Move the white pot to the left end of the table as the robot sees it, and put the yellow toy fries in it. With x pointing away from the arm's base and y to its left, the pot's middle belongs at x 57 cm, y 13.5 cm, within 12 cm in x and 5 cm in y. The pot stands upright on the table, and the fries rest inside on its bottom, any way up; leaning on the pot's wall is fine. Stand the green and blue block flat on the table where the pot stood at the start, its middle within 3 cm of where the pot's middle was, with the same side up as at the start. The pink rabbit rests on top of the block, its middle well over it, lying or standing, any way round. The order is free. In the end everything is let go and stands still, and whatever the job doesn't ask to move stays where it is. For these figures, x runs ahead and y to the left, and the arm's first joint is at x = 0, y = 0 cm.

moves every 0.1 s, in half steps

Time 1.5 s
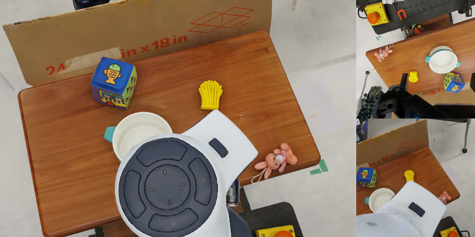C566 R500672300503596527400502504088e518613164

R506520521498500501488
R509538541497500500488
R518570579493500500492
R527598610490500500500
R537616633484500499500
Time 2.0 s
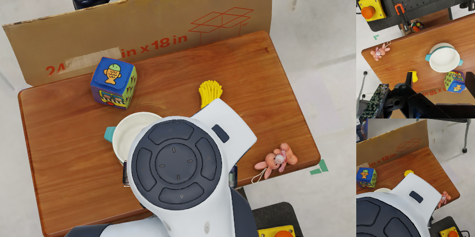C566 R501680308501597526400500505076e517606174

R542628644482500499500
R542628650479500499500
R541626655479500499500
R540624661479500499500
R540626664479498499500
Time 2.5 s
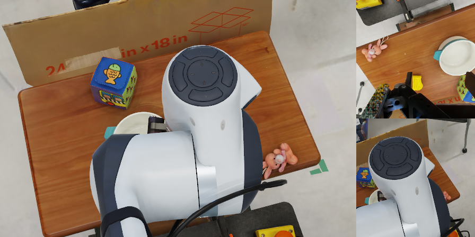C566 R507702330500599516400499506076e514591212

R540628664479498499500
R540630664480498500500
R538630665483498501500
R535630664484498502500
R533628661487498503500
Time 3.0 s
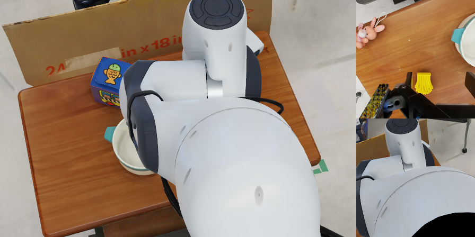C566 R513725355501600504400501506076e513595252

R532626660488500501500
R526606636491500502500
R522586614494498502500
R513552576
R507524548
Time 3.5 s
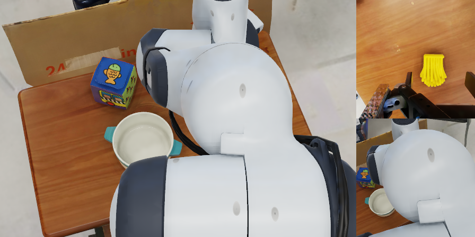C566 R518743374502600501400502507076e513609276

R502502526
R501492514
R500490507
R501494504
R501496504
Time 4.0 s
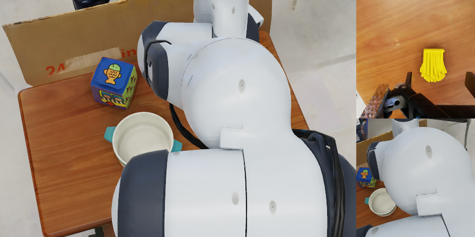C566 R518742376501600500400501506076e513611278

hold
hold
R498504501
R498504501
hold
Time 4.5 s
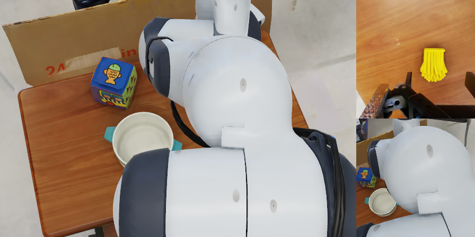C566 R518742377500600499400500506076e513612278

hold
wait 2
R498532501
R498566501500498500500
R498590504500496500500
R499602511
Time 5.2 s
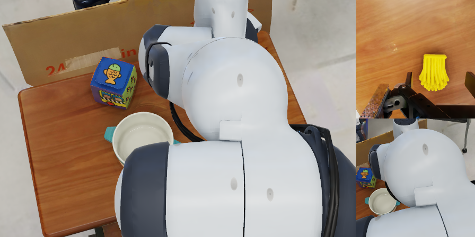C566 R517750375500600497400500505076e513614281

R501586514506496501500
R501566517507498500500
R503532513507498500460
R502508509507500500460
R502494509507500500460
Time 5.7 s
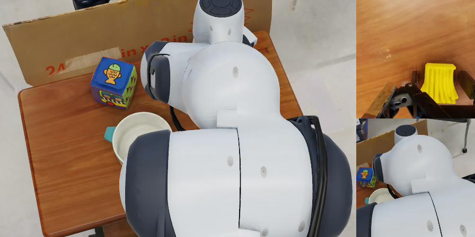C566 R517760375500600497400500504059e513620286

R502492509507500500460
R502494506506500501460
R502496503506500501460
R501496502504500499460
R499498498503500500460
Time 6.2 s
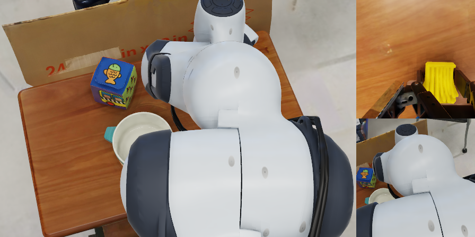C566 R518759377500600499400500504051e513620286

R499498496
R498498494
R498498494
R499496496
R499496496
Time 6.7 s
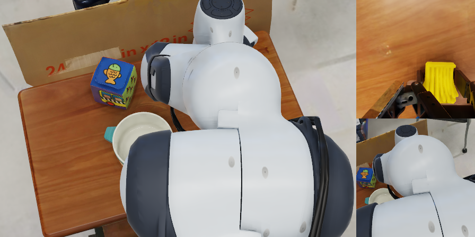C566 R517760376500600499400500504051e513620286

hold
hold
hold
hold
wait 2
R499474498
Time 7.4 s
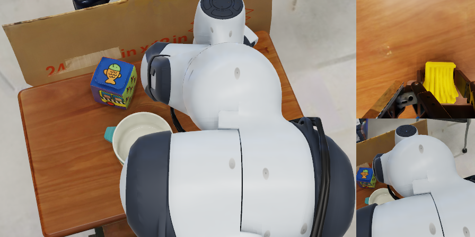C566 R517759376500600500400500504051e513619285

R495448496
R473412475500486500490
R451384449497472500490
R424386414496454498490
R409396391495440496490
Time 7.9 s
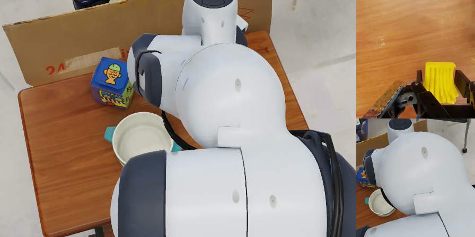C566 R509744373498600502401498489051e512610276

R399420371495432494490
R395440364495428494490
R398466364497432492490
R403484370498436494490
R433516406500454493490
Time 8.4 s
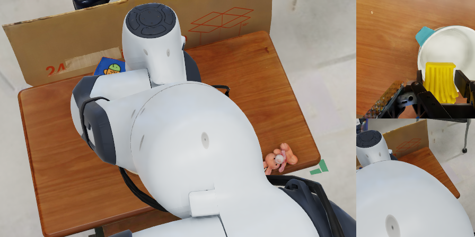C566 R487736350498600499414498449051e508599260

R461540439501470494490
R489538473504484495490
R504526495502490496490
R506514508502494496490
R504508515
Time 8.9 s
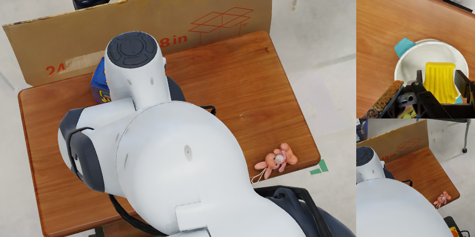C566 R483740343499600499419498441051e507598258

R505506516
R505506516
R504508515
R501506512
R497506510
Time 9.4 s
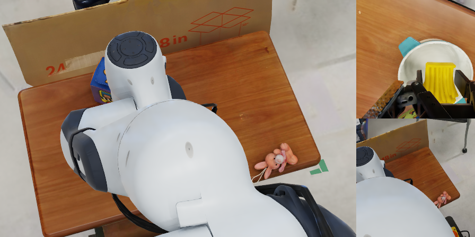C566 R484740344500600500420500439051e507598259

R496502508
R495500504
hold
hold
hold
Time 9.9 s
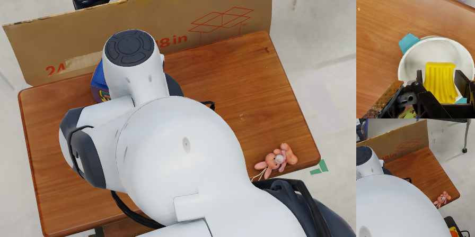C566 R483741345500600500420500440051e507599260

hold
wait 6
R502524499
R502550499
R502568499
R498578501
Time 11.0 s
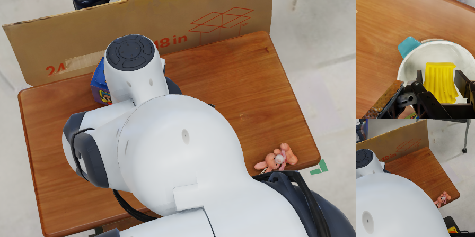C566 R484745344501600499420500440051e506600263

R497568502
R495554504
R496532508
R496518511
R496508511
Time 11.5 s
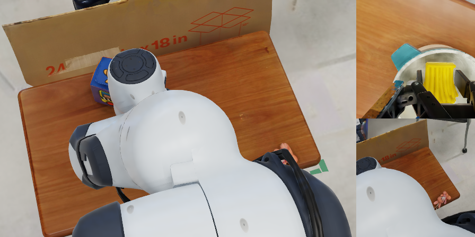C566 R484753343501600498420500440051e506603268

R496504511
R496506511
R496506511
R496506508
R496506505
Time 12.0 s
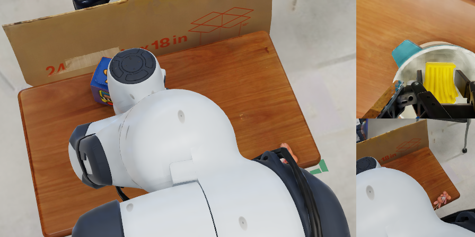C566 R484753345500600499420500440051e506604268

R500504503
hold
hold
hold
hold
R499498498500500500514
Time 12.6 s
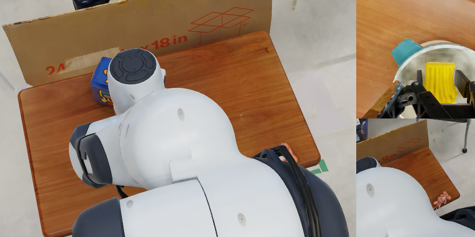C566 R484754345500600500420500440051e506604269

R499498498500500500513
R499498498500500500513
R499498498500500500506
R500498500
R500498500
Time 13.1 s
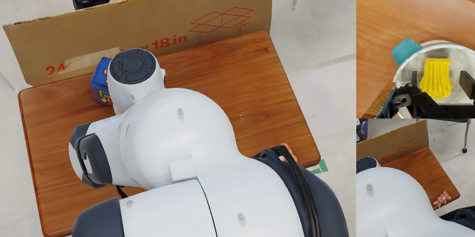C566 R483754345500600500420500440064e506604268

R502498499
R502500499
R500500497
R500500497
R500500497
R502466499
R503434500
R525400523
R549376541
R563412550496500501473
R566458550495498504473
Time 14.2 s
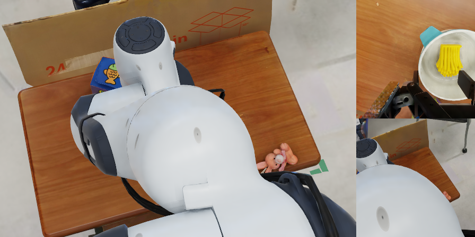C566 R490738353502600503419503441055e508600262

R545496529492498503477
R520514510491496505487
R502516499491496505500
R493510498492496503500
R493506498494496505500
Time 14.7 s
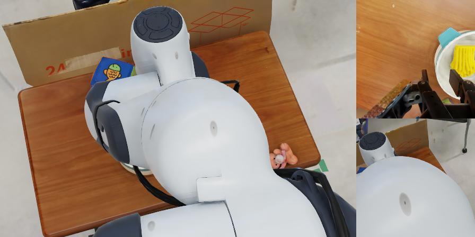C566 R495739356502600502419503442037e509600264

R493502498494496505500
R495502496494496505500
R496502498
hold
hold
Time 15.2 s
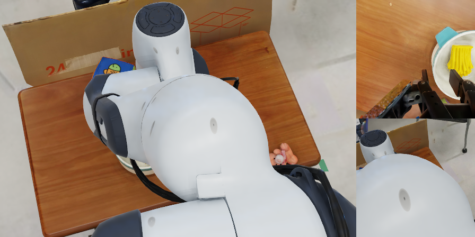C566 R494739356500600500420500440037e509601264

hold
hold
hold
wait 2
R500520503
R501542504
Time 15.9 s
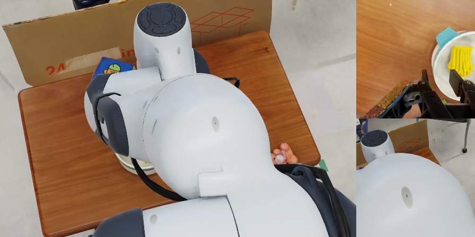C566 R494740355500600499420499440037e510601265

R499556506
R500564510
R501556514
R502544516506502498500
R505522514508502497464
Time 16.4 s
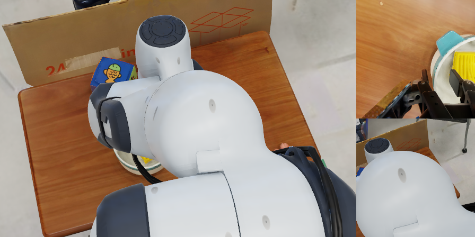C566 R493749354499600496420497440035e510605271

R507502510508502497464
R507496510508500497468
R507494510508500497478
R506494508508500497487
R506496508508500497494
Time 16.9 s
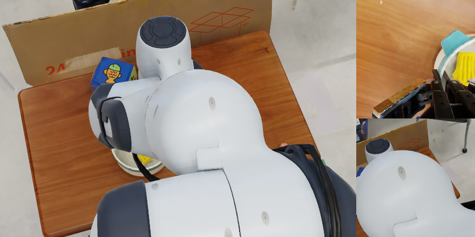C566 R493750355499600497420497440007e510605271

R506496508508500497494
R506496505508500497494
R506496501
R502498496
R500498493
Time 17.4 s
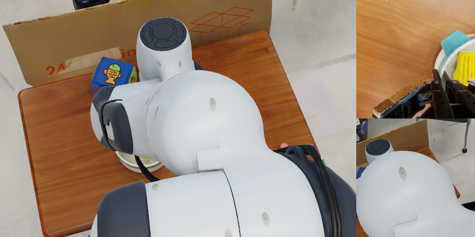C566 R494749356500600500420500440007e510605271

R500498493
R500500493
R499500496
hold
hold
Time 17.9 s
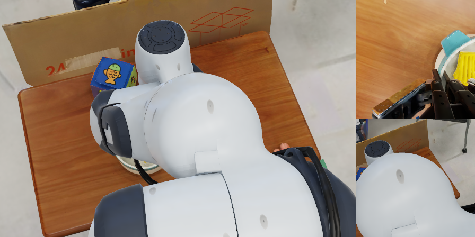C566 R494749355500600500420500440007e509605270

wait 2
R478478501498504501494
R458456502498508501494
R407450503498522501494
R363450502497534500494
R347468501496536501494
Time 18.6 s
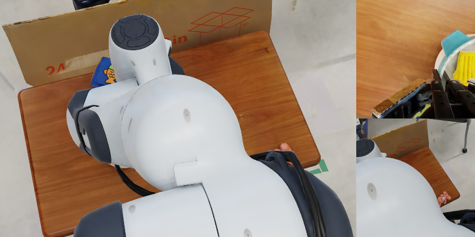C566 R481743356500600503414502449007e505603268

R353486502493534500494
R390508504493526500494
R422524510493520500494
R453538514493512500494
R471542515492508499494
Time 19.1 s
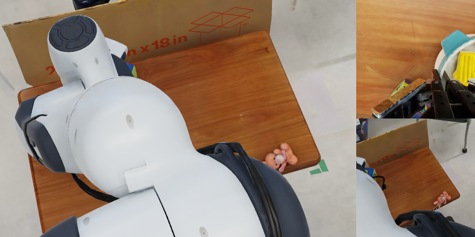C566 R462743355500600502408501462007e498605268

R484540515494504499494
R489536516
R492526516
R492516516
R492512519
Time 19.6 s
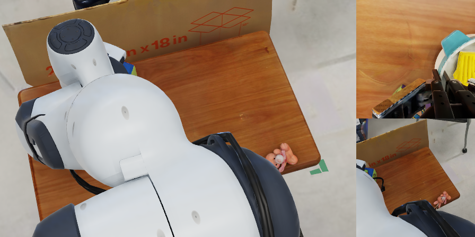C566 R461747355500600501407500463007e497607271

R492508519
R492508516
R492510516
R494510512
R496508508
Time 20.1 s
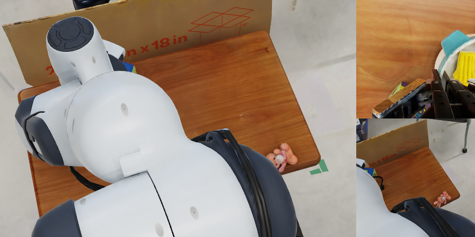C566 R461748356500600501407500463007e497608272

R498506504
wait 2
R502496496
R501494494
R501496494
R501496494
R501496494
R501496494
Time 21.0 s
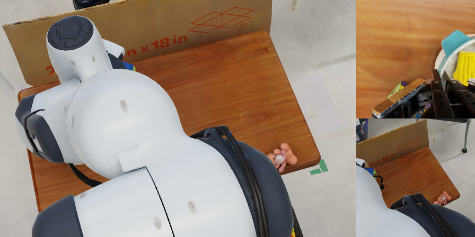C566 R460749357500600500407500463007e497609273

R502494496
R500494497
R500494497
R500496497500500500524
R502498499500500500524
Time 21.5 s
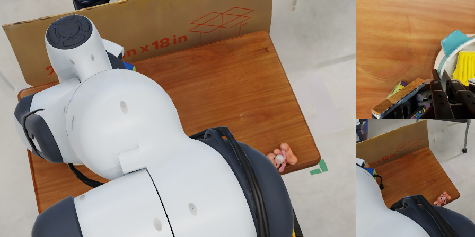C566 R460748357500600500407500463013e497609273

R502500499498500501522
R503502498498500501512
R500504497
R502504499
R502504499
R502504499
hold
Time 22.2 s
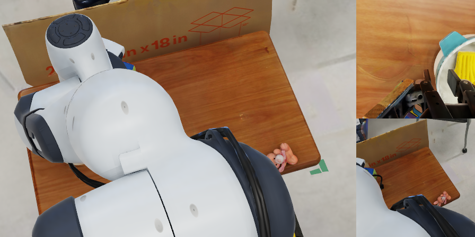C566 R461748357500600500407500463031e497609273

R499504498
R499504498
hold
R498478501
R498452504
R503420523500522500500
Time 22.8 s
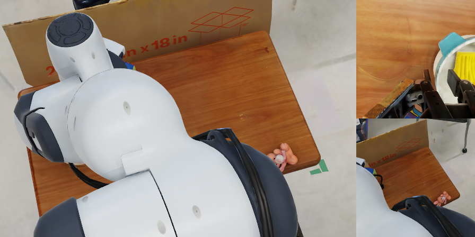C566 R461746357500600499407500464031e497608272

R507394545500542500500
R512402569502566499500
R515424585502580499500
R516454596500588497540
R512476604499590498540
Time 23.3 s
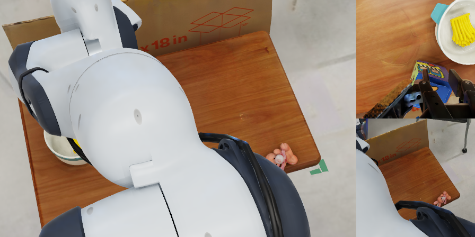C566 R464730368499600500400499506039e499606270

R506492604499572498540
R503502599499554498540
R498508572499532498536
R494508548500520497527
R492506529500510497518
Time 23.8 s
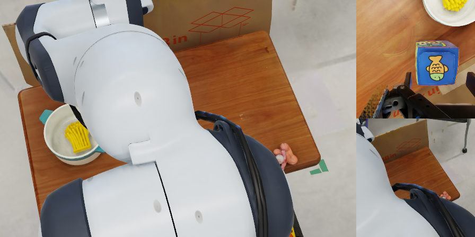C566 R466729380499600500405499532083e497612277

R491502517500508497509
R493500513499506496500
R494500512500506497500
R494500512
R496502508
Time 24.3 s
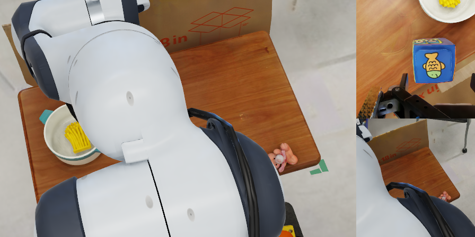C566 R465729382500600500406500534088e496613278

R499502506
hold
hold
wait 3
R500524497500498500500
R499550498500496500500
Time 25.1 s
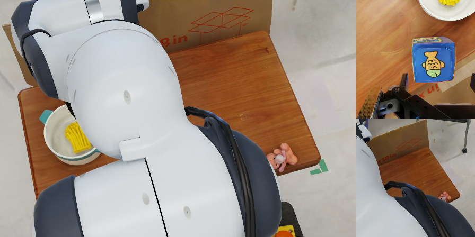C566 R465731382500600499406500535088e495615279

R498584501500494500500
R496608505501490502500
R495604509504490502500
R494590512504490502500
R495562514507492502500
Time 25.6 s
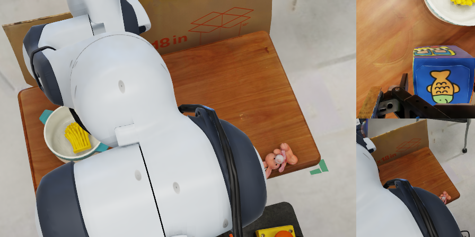C566 R466748381501600497406502533088e493621284

R494538515507494502500
R494514512507494502460
R496500508507494502460
R496496508507494502460
R498496507507494502460
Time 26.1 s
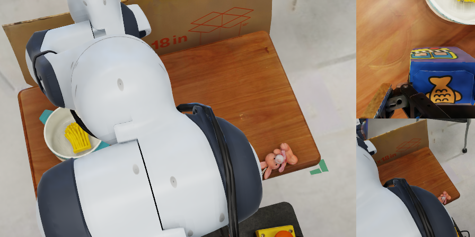C566 R465751381501600497406502533072e493623285

R496498505507494502460
R496498505507494502460
R496498505507494502460
R496498505507494502490
R498498501504494502490
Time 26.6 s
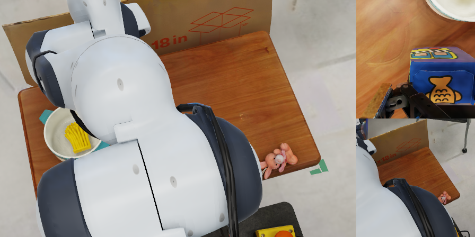C566 R465750382501600499405501532072e493623285

hold
R504500495
R504498495
R504496495
R504496495
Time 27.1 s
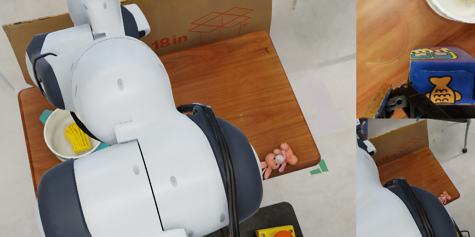C566 R465751382500600500405500531072e493623285

R505496496
R504498499
hold
hold
hold
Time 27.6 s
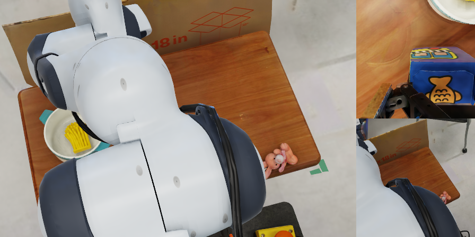C566 R465750382500600500405500530072e494622285

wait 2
R498472501
R498444501
R505398486500510500490
R513362467497518500490
R535372418496536498490
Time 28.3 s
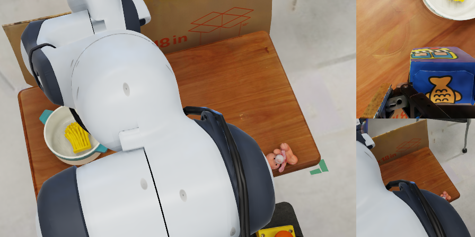C566 R465738382499600502406499534072e495616280

R554394373494552499490
R569434336494562499490
R574462314494568499490
R566508323497564500490
R555546339501558502490
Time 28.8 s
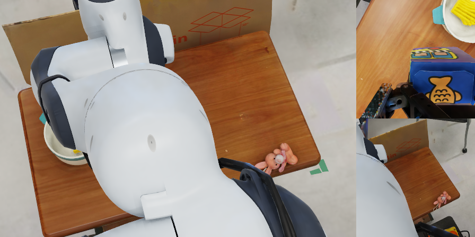C566 R478728357501600499423502564072e501600262

R536586389502540503490
R519610433502526503490
R505602474501516502490
R498588497501512502490
R494566512501510502490
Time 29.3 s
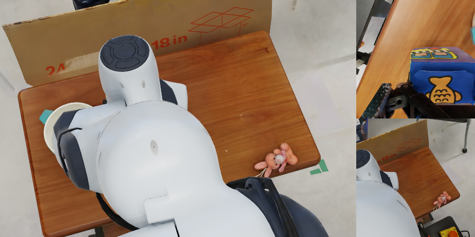C566 R482744344501600499430501571072e502599260

R492552516501510502490
R491532517501508502490
R491518517501508502490
R491510517501508502490
R491506517500508503490
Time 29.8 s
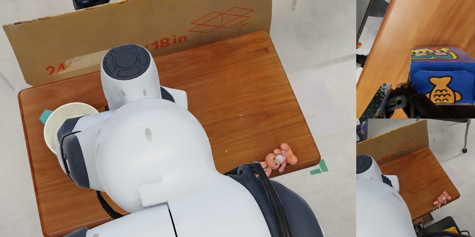C566 R482748344501600499430501572072e501601263

R491506517500508503490
R491506517500508503490
R492508516501506502490
R496508511
R498508507
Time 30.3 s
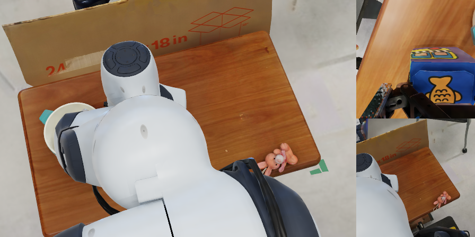C566 R481749345500600500432500574072e500602264

R501504504
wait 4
R500498497
R500498497
R500498497
R500498497
R500498497
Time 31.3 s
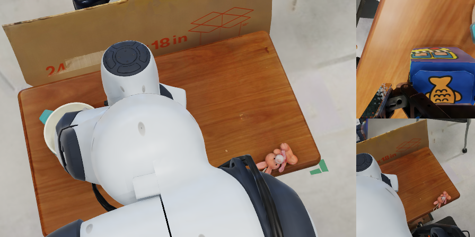C566 R481750346500600500433500574072e499603265

R500498497500500500517
R500498497500500500517
R500498497500500500517
R500498497500500500509
R500498497
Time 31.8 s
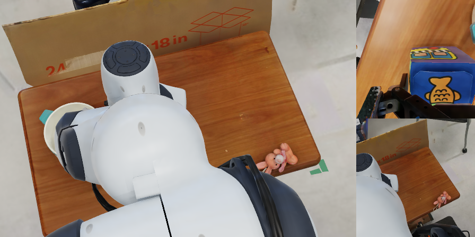C566 R481750346500600500433500574088e499602265

R500498497
R500498497
R500498497
R500498497
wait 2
R500472497
R499444498
R512400496
R525366491496502498500
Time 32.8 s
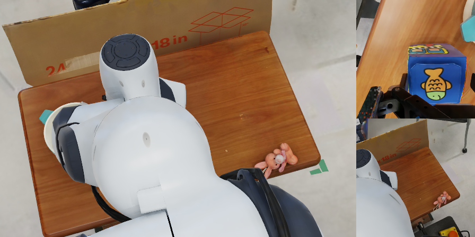C566 R481742347499600502433498575088e501600261

R579386485496506498500
R625420479496510498500
R662472474495512496486
R679510471495510496486
R679530471495510496490
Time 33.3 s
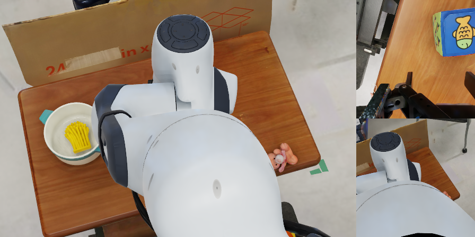C566 R504731345499600501441499581075e509594250

R673534478495508496500
R669534486499508498500
R668534492499508498500
R665538495499508498500
R663540496500506500500
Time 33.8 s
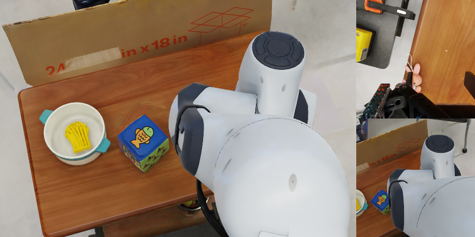C566 R536735340500600500449500586075e515595252

R635538502
R610532509
R568524516
R536518520
R519514521
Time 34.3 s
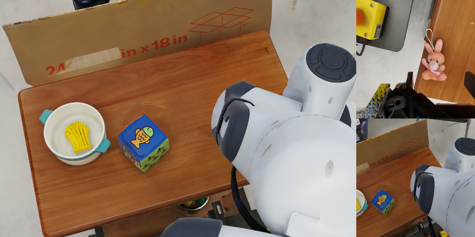C566 R551738338500600500451500587075e519596255

R513512520
R512510516
R509508511
R506504505
hold
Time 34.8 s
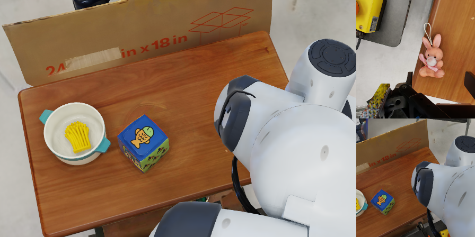C566 R553740340500600500449500586075e519598258

hold
R498496497
R498496497
R498496497
R498496497
R498496497
R498496497
R498496497
R498496497
R496520498
R496544498
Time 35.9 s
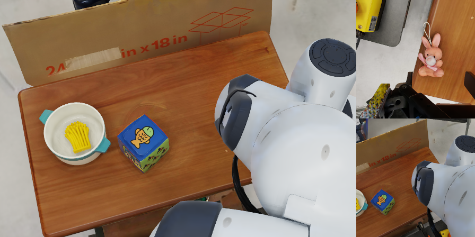C566 R552740341500600500449500586075e519598259

R497574500
R502600503
R504600505
R506590505
R507568510
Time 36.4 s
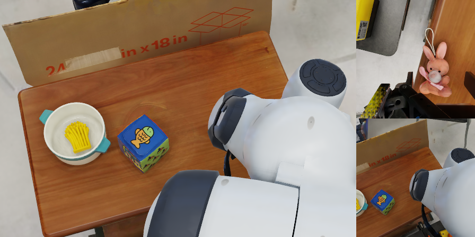C566 R551754339499600500450500586075e520603267

R510548513
R509528511500500497460
R508514507500500497460
R505508506500500497460
R505508506500500497460
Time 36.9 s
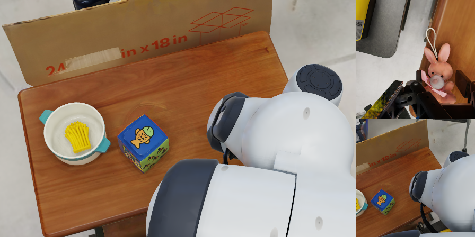C566 R551757340499600499450500586047e520605270

R505508506500500497460
R505506506500500497460
R505508506500500497467
R504508505500500497474
R504508505499500498475
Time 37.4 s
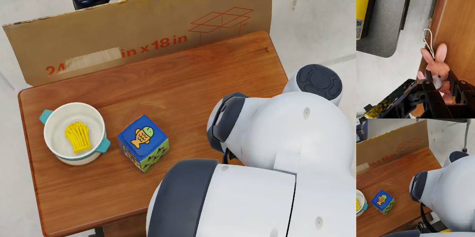C566 R551757340499600500450500586026e520605270

R504508505499500498475
R502506503
R502504503
R501504502
R502502499
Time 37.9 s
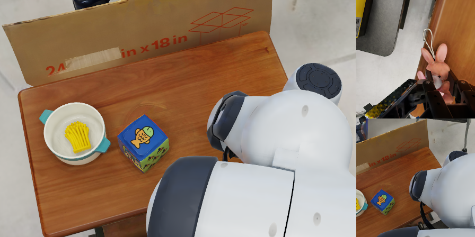C566 R552757341500600500450500586025e520606271

R500502497
R500502497
R500502497
R500502497
R500502497
R500502497
R500502497
R489476499
R477450500
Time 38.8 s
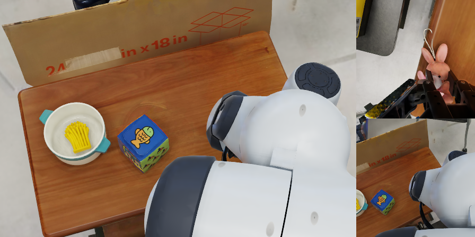C566 R552757341501600500450501587025e519605270

R432422504
R391396506
R352388505
R335390498
R331398491
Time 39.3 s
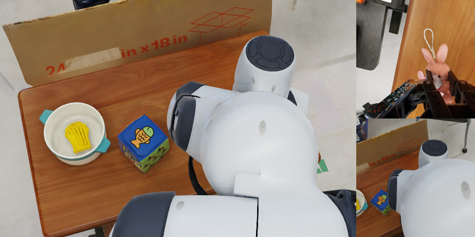C566 R530745346502600500450501586025e512600263

R335408488
R337412489
R339414490
R343420492
R345424498
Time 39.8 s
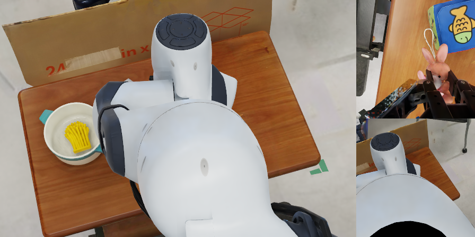C566 R498733347500600500450500587025e507596254

R376448499
R404472500
R450486498
R482490496
R500490497
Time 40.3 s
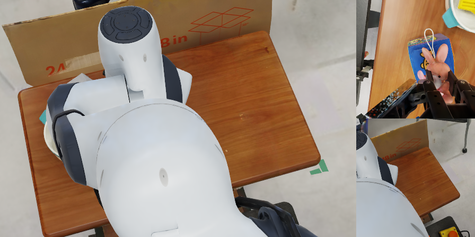C566 R483730348500600500450500587025e503596253

R503486498
R503484498
R503482498
R503484498
R503486498
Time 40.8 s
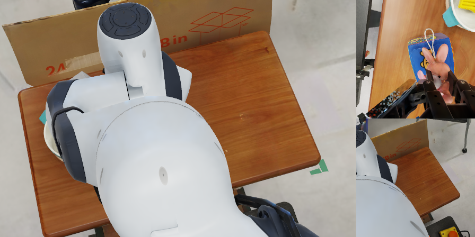C566 R483729348500600499450501587025e503596254

R502490496
R501492494
R498494494
R499498496
R499500496
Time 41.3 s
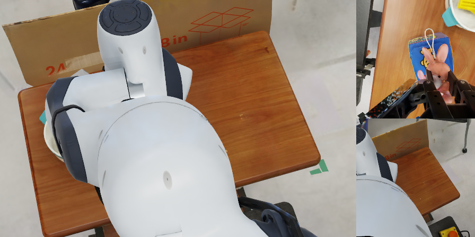C566 R483728348500600499450501586024e504595253

R501502494
R502504496
R502502496
hold
hold
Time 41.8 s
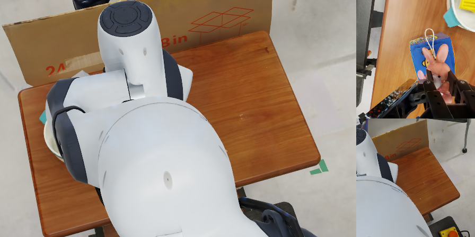C566 R483728347500600499450501586024e504596253

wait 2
R498520504
R498540507
R497550510
R498556514
R498552517
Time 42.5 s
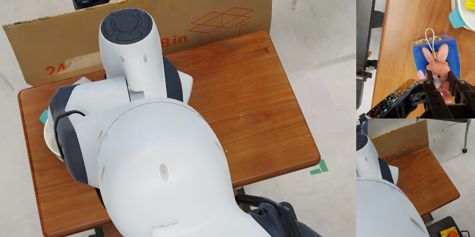C566 R483732346501600498450502586024e503596255

R496544518
R495532516
R493522518
R493516518504500502540
R493512518504500502540
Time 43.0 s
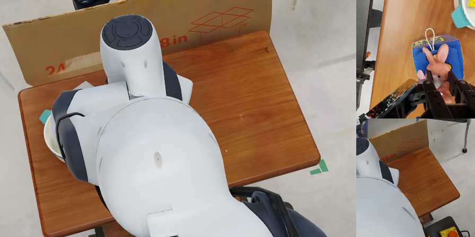C566 R484736346501600498450502586030e502597257

R493512518504500502540
R494512515504500502532
R494512512502500503523
R495510509501500502514
R495506506500500503505
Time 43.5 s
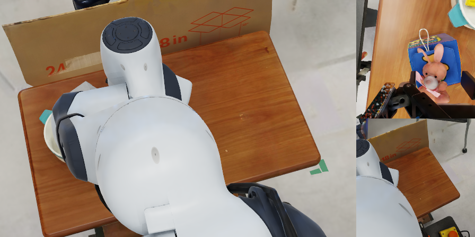C566 R483737348501600500450501587067e502598258

R496502505
R498498504
R500498503
hold
hold
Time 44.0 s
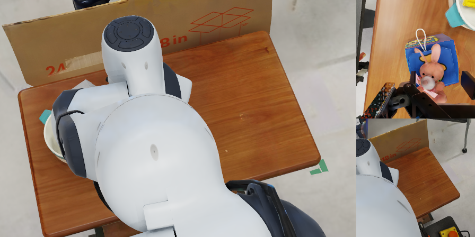C566 R483737349500600500450500587067e502598259

hold
hold
R500474497
R502450499
R493402490
R485362481
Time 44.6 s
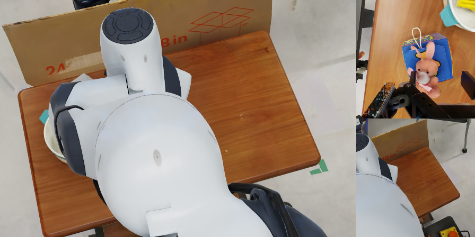C566 R482732350499600500449499586067e503597256

R477358470
R470372460
R481418462
R493458468498504494500
R503486475497504492500
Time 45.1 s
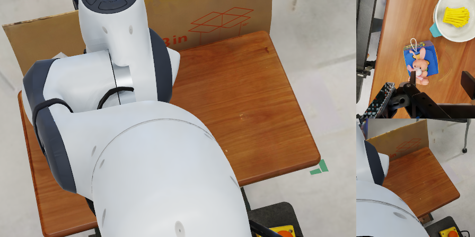C566 R476714348496600501448497585067e506593245

R511500479497504492500
R511502479497504492500
R511500481498504491500
R508498484498504494500
R505494486
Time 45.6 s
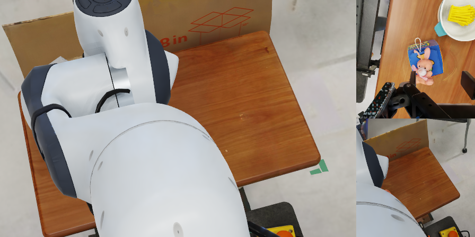C566 R477714346500600499449500586067e506592245

R504492492
R504494495
R503496498
hold
hold
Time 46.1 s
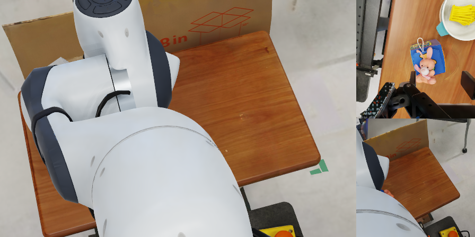C566 R478713345500600499450500587067e506592244

hold
hold
hold
hold
hold
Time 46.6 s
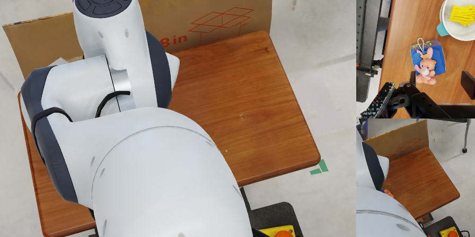C566 R478713345500600499450500587067e506592244

hold
hold
hold
hold
hold
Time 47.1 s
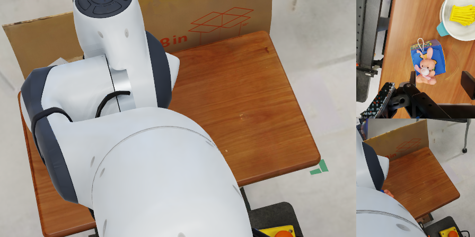C566 R478713345500600499450500587067e506592244

hold
hold
hold
hold
hold
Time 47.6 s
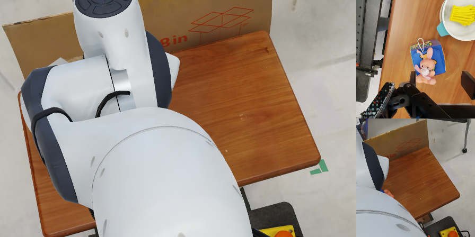C566 R478713345500600499450500587067e506592244

done
